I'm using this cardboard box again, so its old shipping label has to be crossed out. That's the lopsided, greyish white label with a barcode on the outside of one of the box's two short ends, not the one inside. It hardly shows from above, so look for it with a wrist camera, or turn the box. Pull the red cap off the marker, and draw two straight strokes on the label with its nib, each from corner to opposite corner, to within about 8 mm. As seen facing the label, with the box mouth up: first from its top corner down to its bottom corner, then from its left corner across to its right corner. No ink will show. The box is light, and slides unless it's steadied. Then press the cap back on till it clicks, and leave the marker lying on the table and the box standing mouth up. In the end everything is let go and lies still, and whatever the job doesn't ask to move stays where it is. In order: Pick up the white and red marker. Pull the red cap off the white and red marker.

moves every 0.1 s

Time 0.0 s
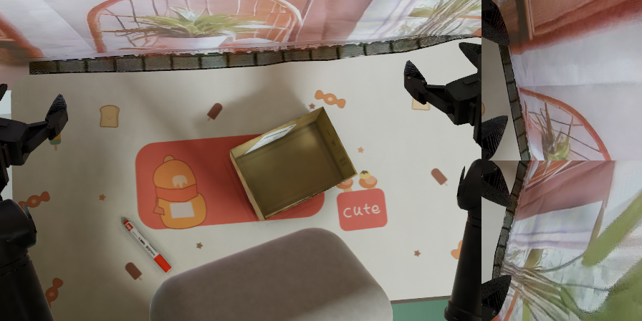C581 R582757342475559577595497532092e577717210 L409759325514559579598501481092e433718198

R494502496500496499500 L505503495500505501500
R488503491499493499500 L510506490499510502500
R481506485498489498495 L515512482498515503495
R476506483499486497495e531490487 L519513479498518503495e466487478
R474507481498485497492e534488488 L519516477498519503492e464485479
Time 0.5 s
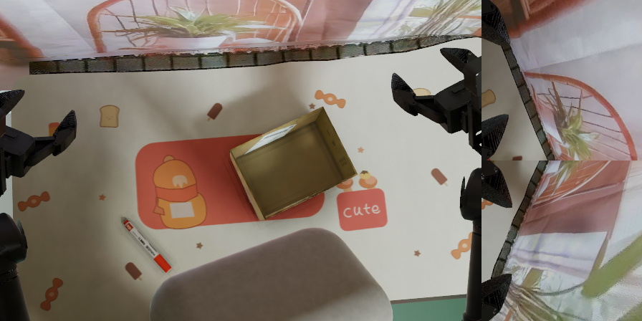C581 R574758336464560571588495548089e584715207 L416761320530560574591504460089e425715192

R476509479497484496494 L517517476498519505494
R473507481498484497493 L520517476498519504494
R475508481499485497495 L520515476498519504500
R475508480498485497494 L519515477498519504494
R476509480498485496495 L519515477497519503500
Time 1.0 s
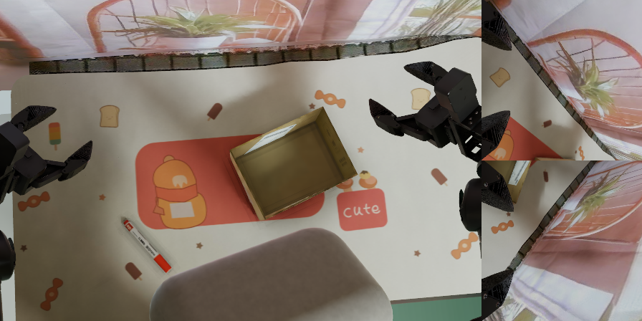C581 R561761327450564558571492570080e594711205 L426768309549564559572509431081e414710188

R476508481498485496493 L519515476497519503494
R475508480498485497495 L518515477498519504500
R475507481498485497493 L517516476498519504494
R475508481498485497495 L515515477498519504500
R475507482499485497493 L513514478499520504494
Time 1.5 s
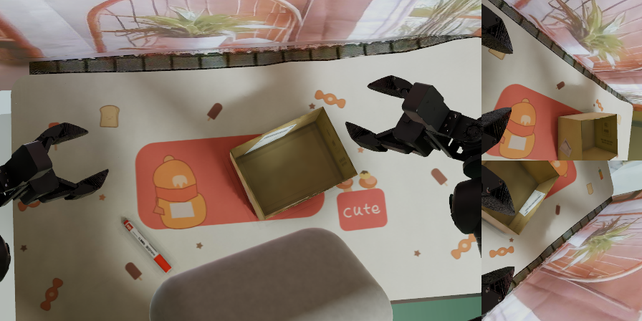C581 R548765317440569541550491586072e599708207 L435774297561569538544511411073e406706190

R476507482499485497495 L512514478499520503500
R476507482498485497494 L511515478498519503495
R475507482498485497495 L510514478498519504500
R475506482499485497494 L508513478498519504495
R475507482499485497495 L506514478498519504500
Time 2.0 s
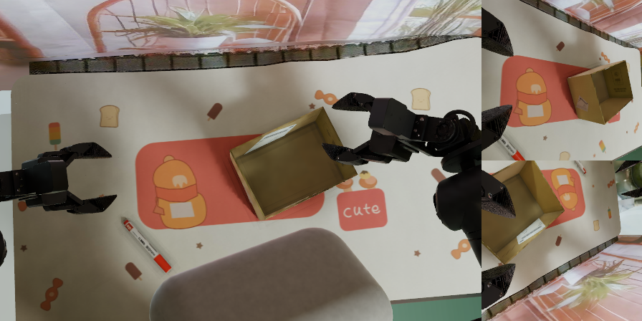C581 R535768308435573523525492596064e603707212 L441781286566574514510510401067e401703196

R476507482498485497493 L505514478499519504495
R476506482498484497495 L504514478499519503500
R476506483499484497493 L503514477498519503495
R475506483499485496495 L501515478498519504500
R475506482499485496493 L501514478499519504495
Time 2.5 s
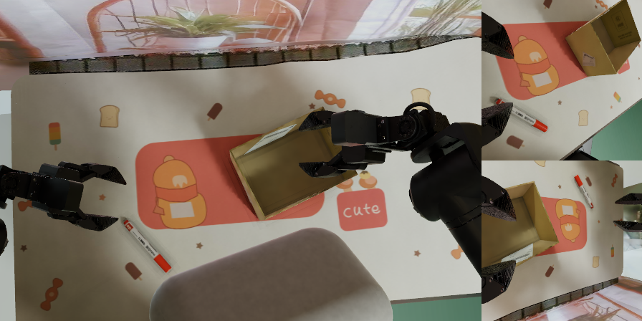C581 R523771298436577503498494600056e602707220 L443788275562578490475508403061e399703205

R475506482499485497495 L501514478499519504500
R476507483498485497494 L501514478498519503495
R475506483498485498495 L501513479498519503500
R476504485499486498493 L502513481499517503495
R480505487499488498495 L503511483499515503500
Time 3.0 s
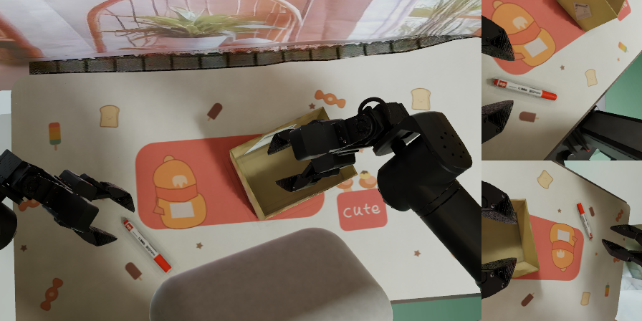C581 R512774290441579485472497596048e598709229 L443794264551581470445504417055e400704212

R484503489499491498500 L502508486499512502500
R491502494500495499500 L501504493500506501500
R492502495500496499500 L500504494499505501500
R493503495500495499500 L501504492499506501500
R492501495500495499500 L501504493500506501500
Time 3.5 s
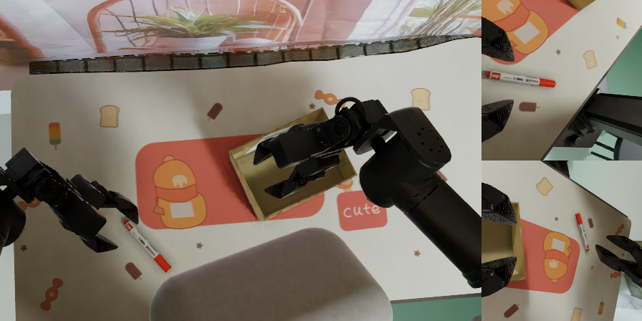C581 R507775286444580479463499593046e595710232 L444797260545582463435502424053e402704215

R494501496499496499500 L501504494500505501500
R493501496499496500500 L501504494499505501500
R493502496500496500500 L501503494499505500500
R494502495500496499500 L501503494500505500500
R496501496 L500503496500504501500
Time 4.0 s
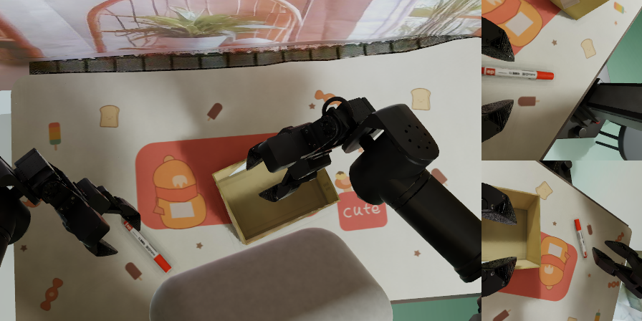C581 R504776284447581475457500590046e593710235 L444798257540582459429500430053e403705217

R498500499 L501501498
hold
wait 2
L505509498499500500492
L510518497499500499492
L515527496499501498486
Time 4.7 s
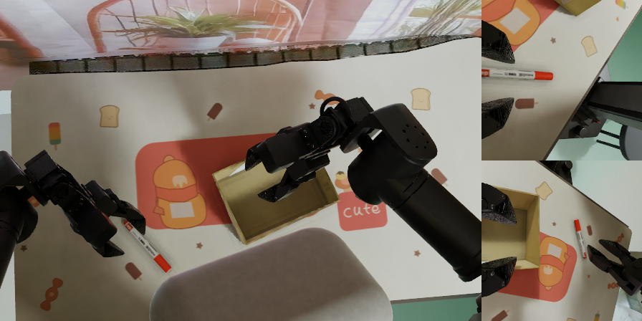C581 R504776284447581475456500590046e593710235 L446803256540582458428500431046e406706219

L516531496499501499490
L512521497499500500494
L507514498499500500492
L502515499499500500494
L502510499499500499462
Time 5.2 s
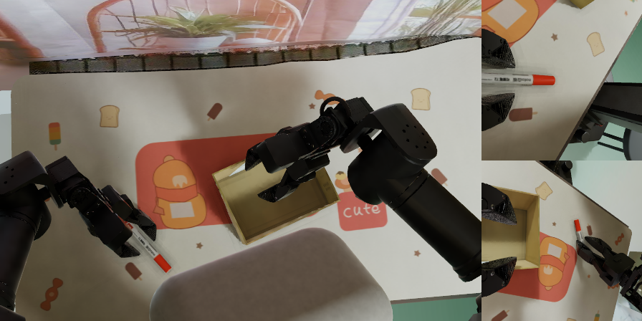C581 R504776284447581475456500590046e592710235 L450813255540581457427500432030e412709226

L501503500500500500465
L500501500500500500475
L499501499500500500486
L499501499500500500486
L499500499500500500486
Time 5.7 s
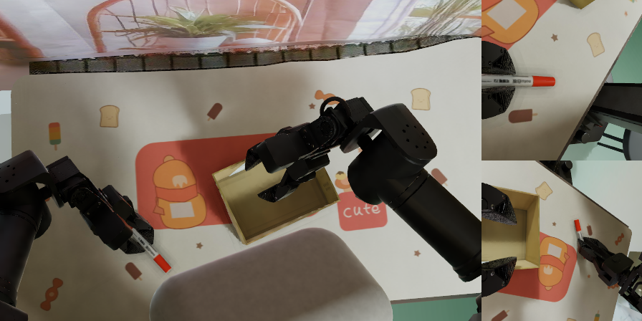C581 R504776284447581475456500590046e592710235 L451814255541581457427500432015e412709225

R498500496 L500489500500496500490
R496500493 L501479500500493501490
R494500488 L504472500500488501490
R493500485500501499500 L509469501500484500490
R492500483 L512474501501483500490
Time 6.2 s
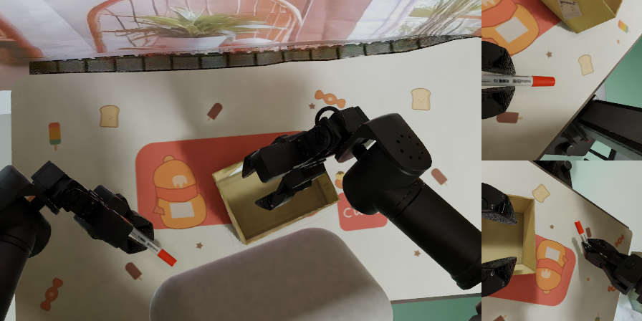C581 R502776280448582475457500590046e592711232 L454802256547581466442499418015e406708210

R491500483 L514479502501483500490
R492500484500501500500 L516480503500482499490
R493500484 L515480504500482500490
R495499489 L515481504501482500490
R498500496 L517481504501482500490
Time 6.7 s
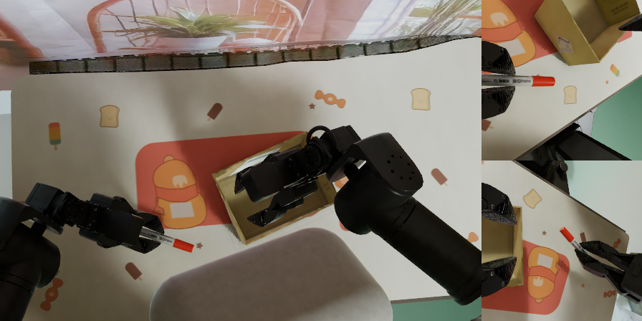C581 R499776273448582476458500591046e592712229 L461792259555581483471499404015e406707193

L516482503500482500490
L517482504500482499490
L518485504501482499490
L519487505501481500490
L521489504500481500490
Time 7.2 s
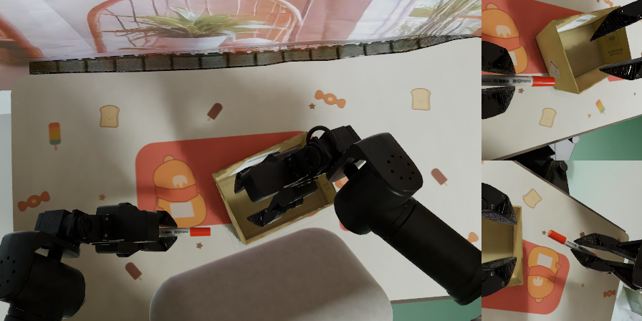C581 R499776273448582476458500591046e592712229 L469785262557582502504500400015e414707180

L522491505500482499490
L521493505500484499490
L519494503500486499490
L516495502500489499490
L510497500500494499490
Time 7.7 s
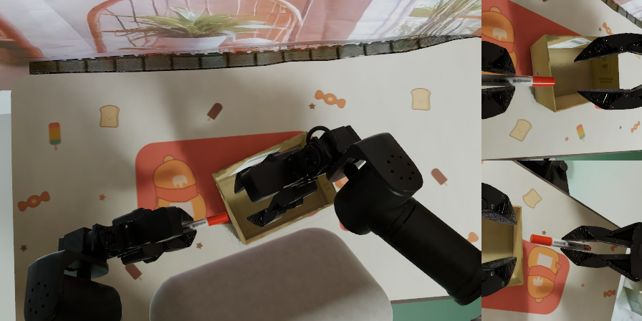C581 R499776273448582476458500591046e592712228 L477783264556582516528500404015e426708172

L508498501500495500490
L506498502500494500490
L509497502500493499490e502499497
L508498501500493500490e500499498
L508498500500495500490
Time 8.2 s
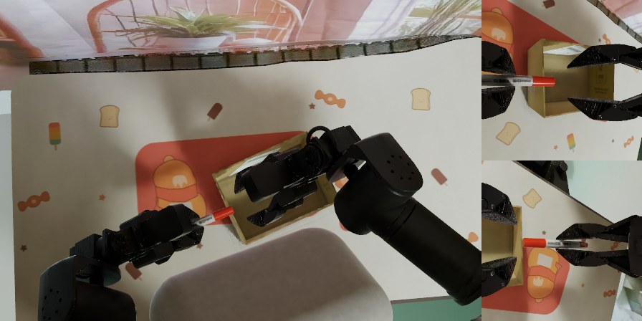C581 R499776273448582476458500591046e592712228 L480782265553582522539500408015e428708170

L508498500500495500490
L504499500500497500490
L503499499e498500501
Le496500502
hold
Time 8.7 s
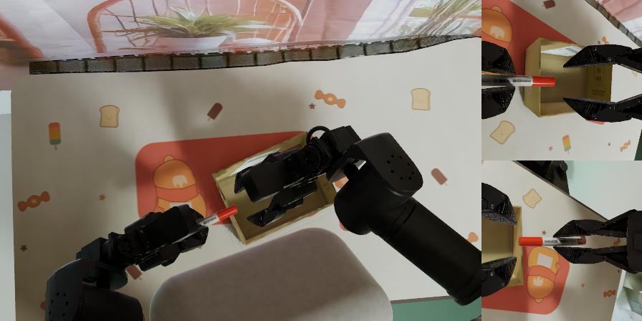C581 R499776273448582476458500591046e592712228 L482781265553582524542500409015e430708169

hold
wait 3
R494505497500501500492
R488510495500501500492
R482515490500500500487
R480517491500500500490
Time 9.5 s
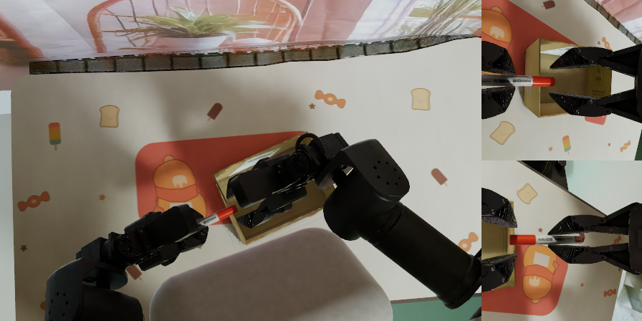C581 R494780272447582477459499591036e589713228 L482781265552582524542500409015e429708170

R483514491499500500490 Le491500504
R489511493499500500494 Le489499505
R495505498500500500469
R498502499500500499471
R500500500500500500480
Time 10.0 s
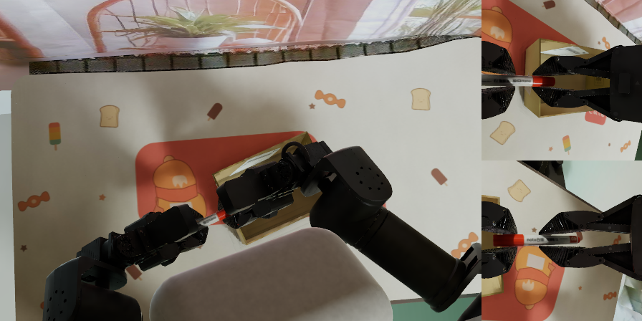C581 R490784270448582477460500592016e585715227 L482781265552582524542500409015e427708170

R500500500500500500485
R500500500500500500485
R500500500500500500485
R502500501 L499500500
R504500502 L498500499
R507500503 L496500498
R509500504 L494501497
R513501506 L490502496
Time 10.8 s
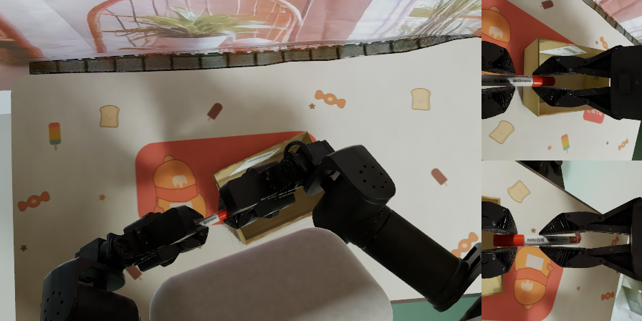C581 R490783269446581476459500591016e587714227 L482780265554581524541500409015e426707170

R517502508 L487503495
R529506514 L483504495
R533506515 L484503494
R522519509499500501490 L486505493
R509532503498500503490 L485508492499500502490
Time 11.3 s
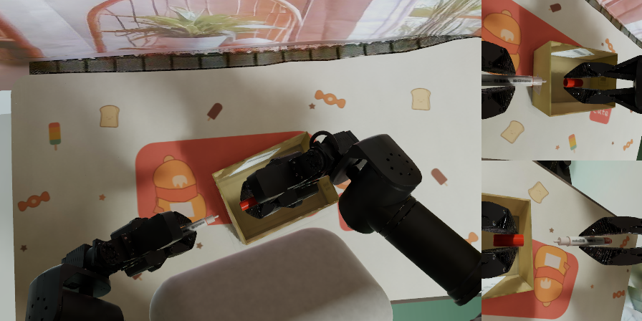C581 R500789274446581476459499591016e591712228 L476782263553581524542500409015e424705168

R503526499498500503490 L489508494
R500525499498500503490 L494511496498500502490
R497531499498500504490 L496516496498500503490
R500526498 L498514497
R501524498498500501490 L499513497499500502490
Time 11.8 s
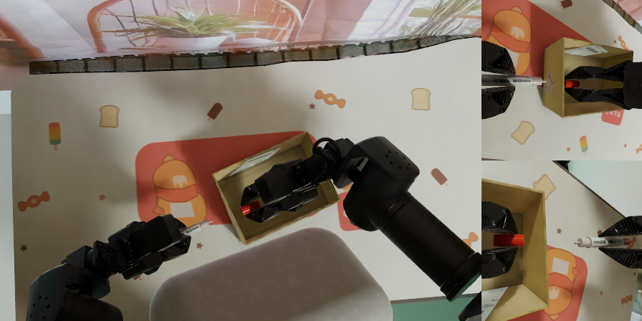C581 R500802273441577474459500591016e587713231 L473787261549584523542500409015e423705168

R498523499499500503490 L499513497499500502490
R499524498499500503490 L499513497
R500516499 L499509498499500501490
R501510501 L499510498499500502490
R500507501 L499512498499500503490
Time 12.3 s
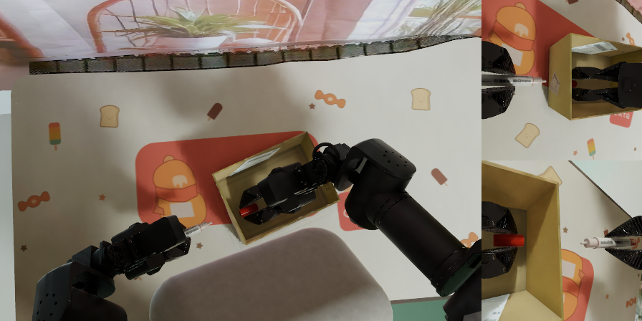C581 R500811272439574473459500591016e582714234 L473792261547586522541501409015e424706169

R500506501 L499513497
R500504500 L500509498
R501503499 L500505498
R503504497 L500502499
R502504497
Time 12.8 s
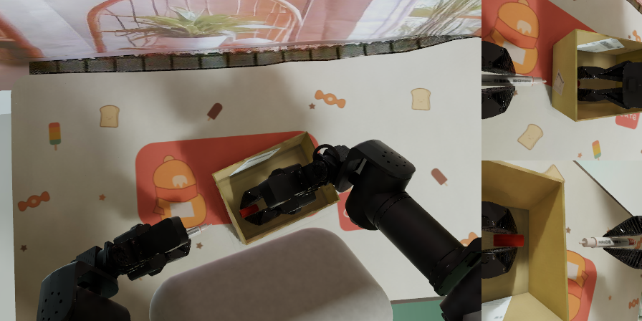C581 R500813272439574473459499591016e581714234 L472795260546586521541501409015e424706170

R503505496
R505506495
R505506495
R504506495
R504506495
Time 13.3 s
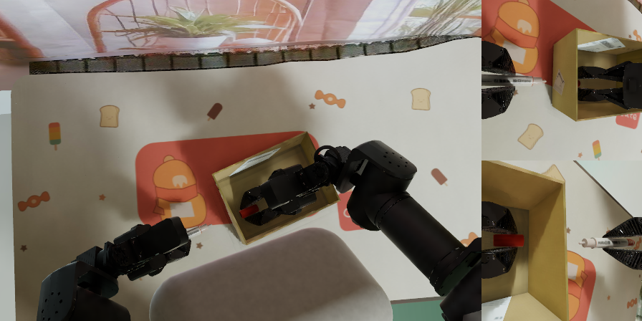C581 R500813272438574474459498591016e581714234 L472795260546586521541500409015e425707171

R504506495
R504506495
R504506495
R504506495
R504506495
R504506495
R504506495
R504506495
R504506495
R504506495
R504506495
R504506495 L506500502497500505490
R504506495 L512499504495500509490
R504506495 L526494510495501511490
R504506495 L530495511494501514490
R504506495 L528495510497501508490
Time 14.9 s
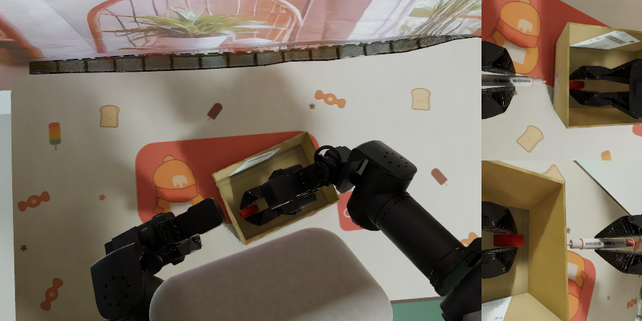C581 R500813272438574474459498591016e581714234 L478795263528595513542500409015e431714181

R504506495 L521497506e503507520
R504506495 L509501502e497503512
R504506495 L507500504
R504506495 L505500503
R504506495 L504499502
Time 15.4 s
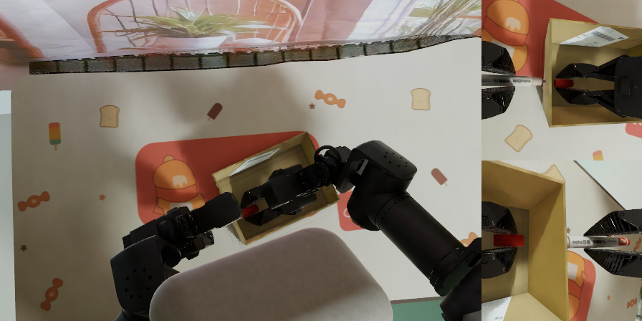C581 R500813272438574474459498591016e581714234 L482795264526596512542500409015e433716186

R504506495 L504502500
R504506495 L504506499
R504506495 L504511498
R504506495 L505513496e497500502
R504506495 L505514495e497500502
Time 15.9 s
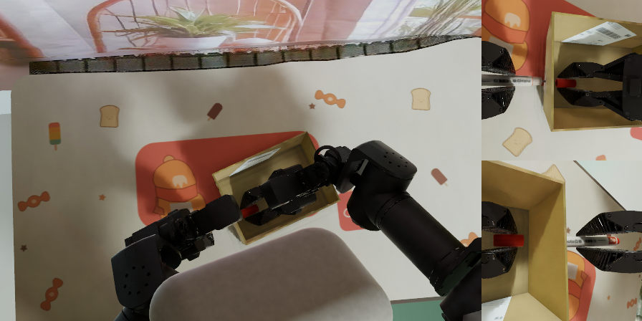C581 R500813272438574474459498591016e581714234 L482800264526596513543501410015e433716186

R504506495 L505514495
R504506495 L505515495
R504506495 L505515494
R504506495 L505515494
R504506495 L505515495e498501504
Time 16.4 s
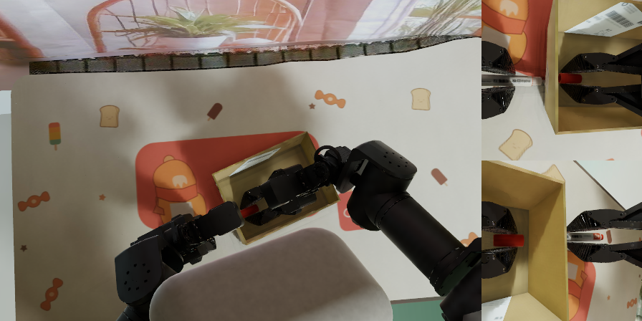C581 R500813272438574474459498591016e581714234 L483808262526596513542501409015e433716185

R504506495 L504509496e497501504
R504506495 L503502499
R504506495 L498500498
R504506495 L493500496
R504506495 L489496500501501497490
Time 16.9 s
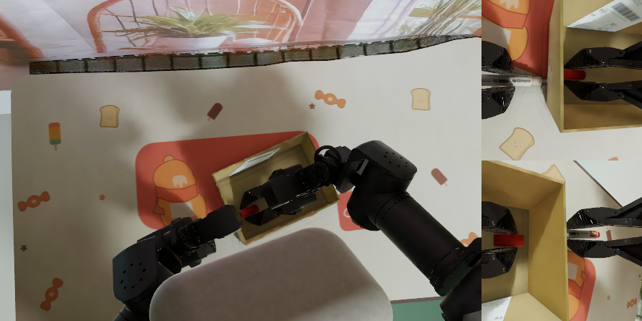C581 R500813272438574474459498591016e581714234 L482809260528595512541500409015e431715186

R504506495 L486492508502500495490
R504506495 L484489517503500494490
R504506495 L485487522504500493490
R504506495 L489489519503499494490
R504506495 L492492515502499496490
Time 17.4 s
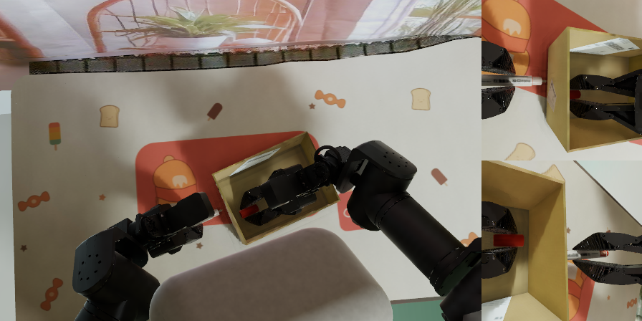C581 R500813272438574474459498591016e581714234 L477804268539590517541499409015e425714185

R504506495 L500496508
R504506495 L503498506
R504506495 L507500503
R504506495 L509500503
R504506495 L505500501
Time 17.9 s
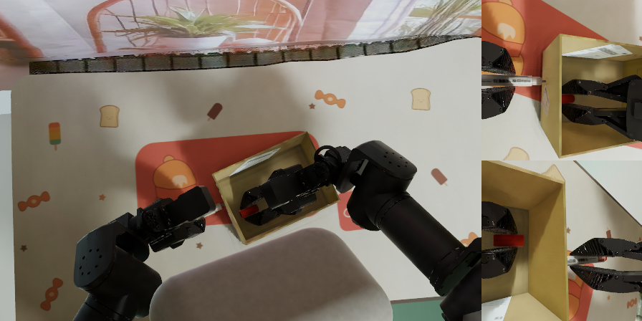C581 R500813272438574474459498591016e581714234 L478804271539590518542500409015e426714186

R504506495 L504499501
R504506495 L505498497
R504506495 L507497494
R504506495 L509496489
R504506495 L511495485
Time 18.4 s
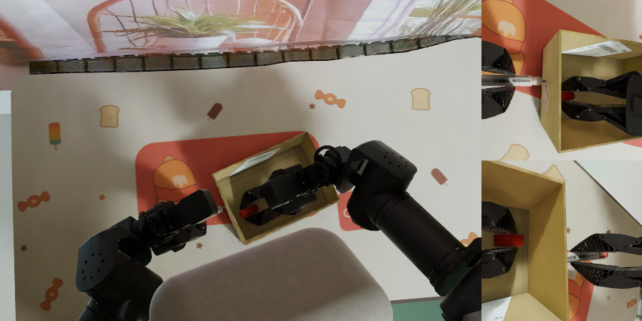C581 R500813272438574474459498591016e581714234 L479803269539590518542500409015e426714185

R504506495 L512494483
R504506495e503498503 L512494483
R504506495e503498503 L512495483
R505506495 L512495483
R505506495 L512495483
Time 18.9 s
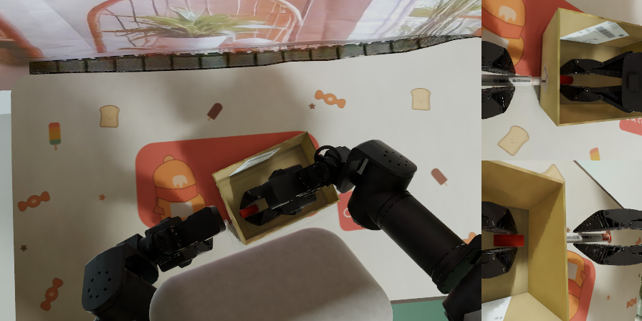C581 R500813272438574474459498591016e582714235 L483801262539590518542500409015e427712180

R504506495 L512494483
R504506495 L509496488
R505506495 L507498494
R505506495 L500498496
R504506495 L495498494
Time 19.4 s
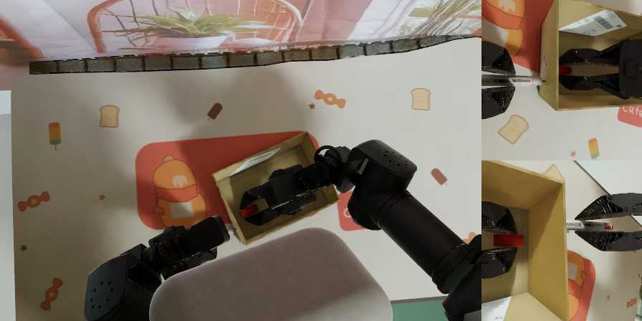C581 R500813272438574474459498591016e582714235 L484800258540590518542499409015e426711177

R502501499 L491493494
R499496503 L488488495
R498478505500500497490 L488479497501500499490
R498460508502500496490 L486474499501500498490
R498455506503499496490 L489477505502500496490
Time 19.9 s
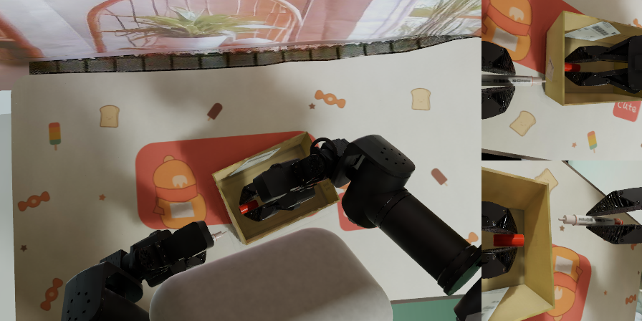C581 R499803274442577474460501592016e586713233 L479791257543589518541499409015e421707173

R500460502503499497490 L493482509503500496490
R500466501502500497490 L495486510502500496490
R501476501 L497489507501500497490
R489473496502499498490 L495485512503500495490
R481468491502500496490 L496478516504501492490e489495501
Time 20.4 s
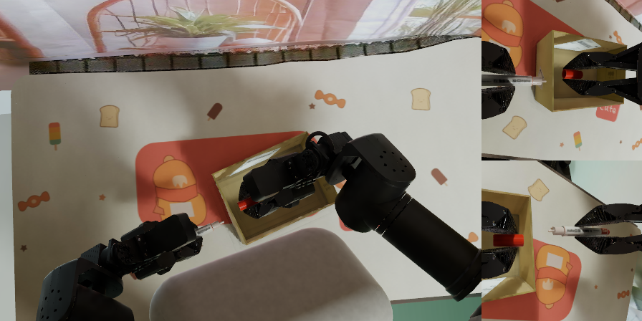C581 R498788274448582477461501592016e591712230 L478784262551583522541499409015e418705172

R481476491 L493486512503500496490e491496502
R490490495 L495495505
hold
hold
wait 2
R499500499 L502500500
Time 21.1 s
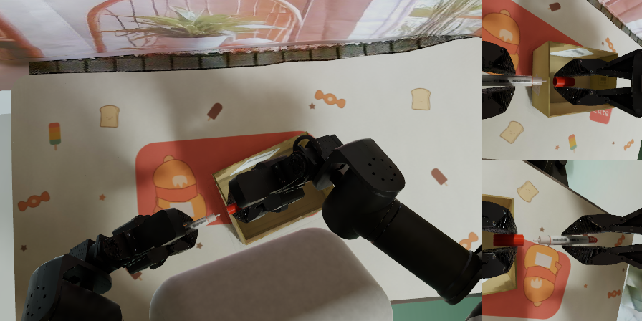C581 R494784272448582477460500592016e589713230 L477781264553582523541500409015e416705172

R497500498 L504500501
R493500496 L508499504
R489499495 L511499505
R488499495 L511499505
R489499496 L510500504
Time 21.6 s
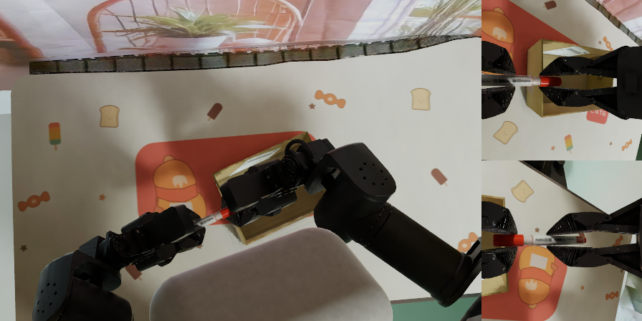C581 R491784271448582477460500592016e587714229 L480781265552582524541500409015e418706174

R491500497 L509500504
R489499495 L511499504
R489499496 L510499504
R487498494 L513497505
R487497493 L512496503
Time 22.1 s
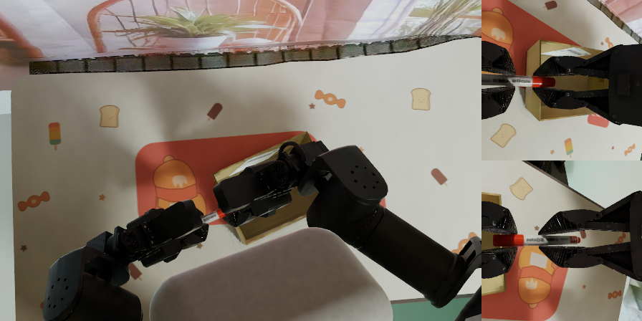C581 R490785271450584478461500592016e585714229 L482783267550583523542500409015e419708176

R489496493499498503490 L511495502501502497490
R489495493499498503490 L511495501501502497490
R489495493499498503490 L511494502501501497490
R492495494499499503490 L508494500
R494495495499499503490 L505494499
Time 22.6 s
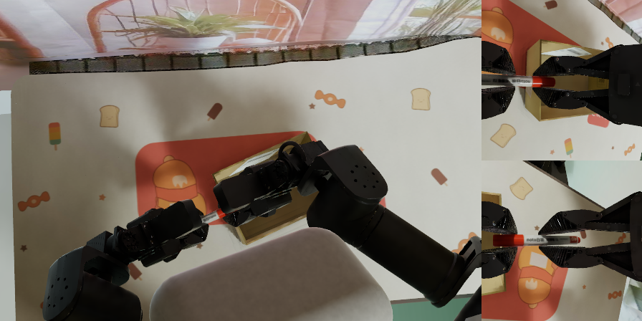C581 R490785271449583478461500592016e586714229 L482783266551583523542500409015e419708176

R497495496 L503494498
R499495498 L501495499
R501497500 L499496499
R501498500 L499498499
hold
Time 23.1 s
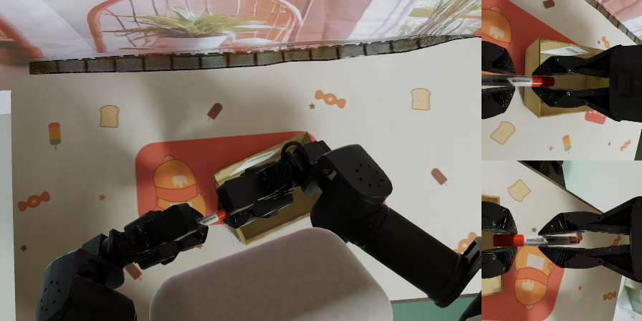C581 R490784270448582477459500591016e587714229 L482781266553582523541500409015e418707175

hold
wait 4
R501500501500500500517
R501499501500500500517
R505495503500500500517 L492505495
R508491504500500500509 L484510491
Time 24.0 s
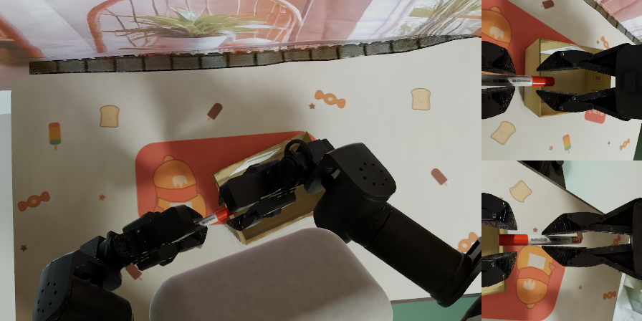C581 R491783271447582477460500591031e588713229 L480782265554581524541500409015e418706174

R516485508500500500513 L477521486
R521480509500500500510 L475527486
R517484509501500500507 L481522488
R516485508501500500511 L489526494
R519482507500499500509 L497532498
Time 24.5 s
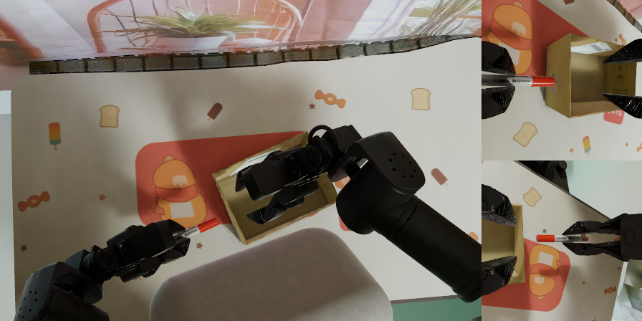C581 R500775275448582477459500591046e594710230 L472793260553581524541500409015e415703171

R517484508500500500507 L498530498
R507492504 L500529499500500499490
R500497500 L501533501
L501530499
L502522500
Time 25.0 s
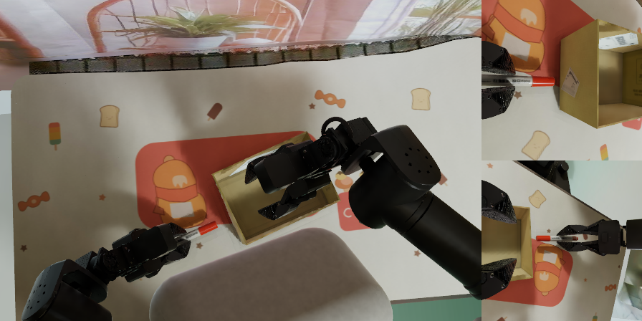C581 R503772277448582477460500592050e597709230 L472808260553581524541500409015e417706175

L502518500
L501514500
L502510500
L502505501500500499517
L502503501500500499517
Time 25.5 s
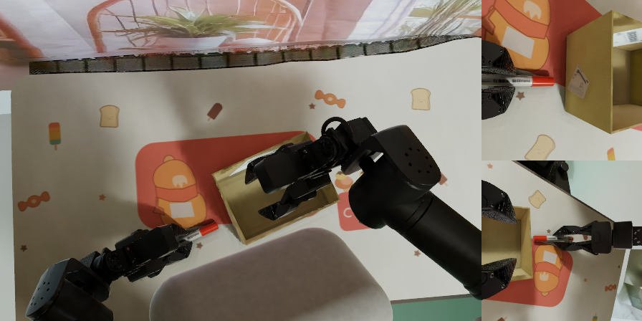C581 R503771276448582477460500592050e597709230 L472813259554581524541500409020e418708177

L501496501500500500518
L500490501500500500509
L498477499500500500513
L495470498500500500510
L497471499501500500508
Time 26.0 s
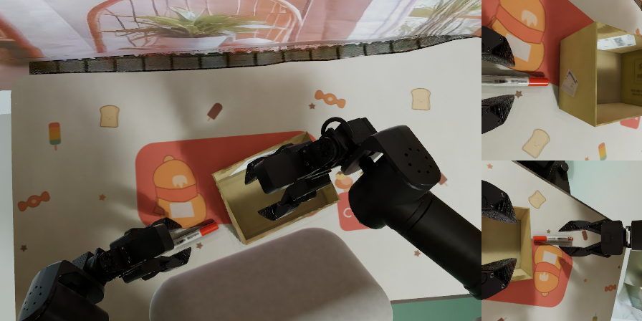C581 R503772276448582477460500591050e597709230 L471804259554581524541500409040e416705174

L497476499500500500511
L498480498500500500509
L497482500500500500506
L498486498
L498489500
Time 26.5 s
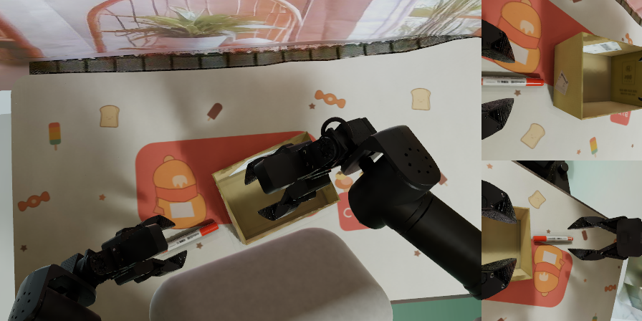C581 R503772276448582477460500591050e597709230 L469795259554581524541500409049e414702170

L499492499
L499492499
L499492499
L499492499
L499493499
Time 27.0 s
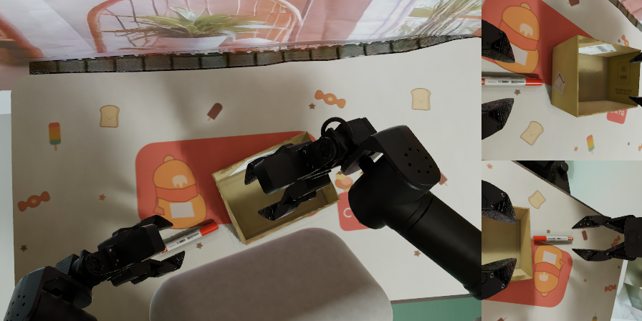C581 R503772276448582477460500591050e597709230 L469792259554581524541500409049e413701169

L500496499
hold
hold
hold
hold
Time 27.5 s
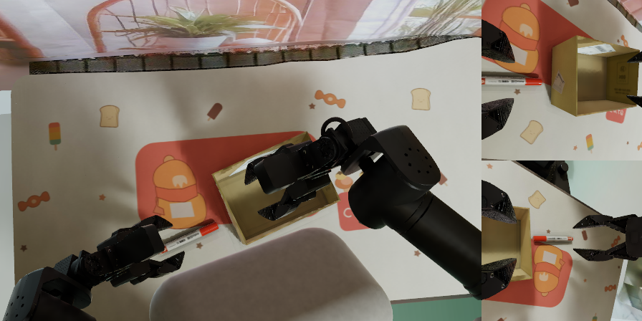C581 R503772276448582477460500591050e597709230 L469791258554581524541500409049e413700169

hold
hold
hold
hold
hold
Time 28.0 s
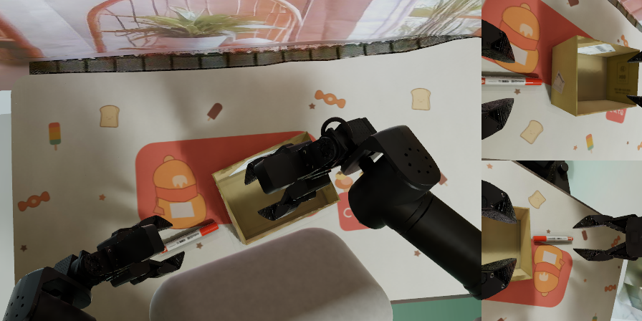C581 R503772276448582477460500591050e597709230 L469791258554581524541500409049e413700169

hold
hold
hold
hold
hold
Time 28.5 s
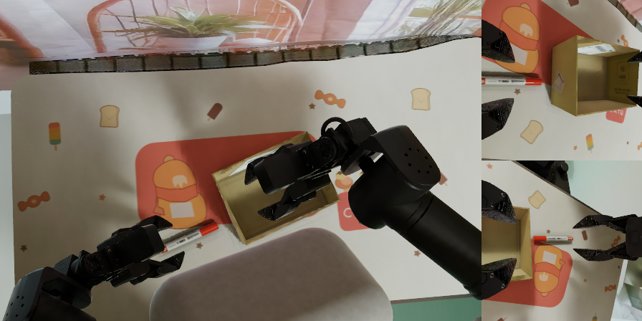C581 R503772276448582477460500591050e597709230 L469791258554581524541500409049e413700169

done
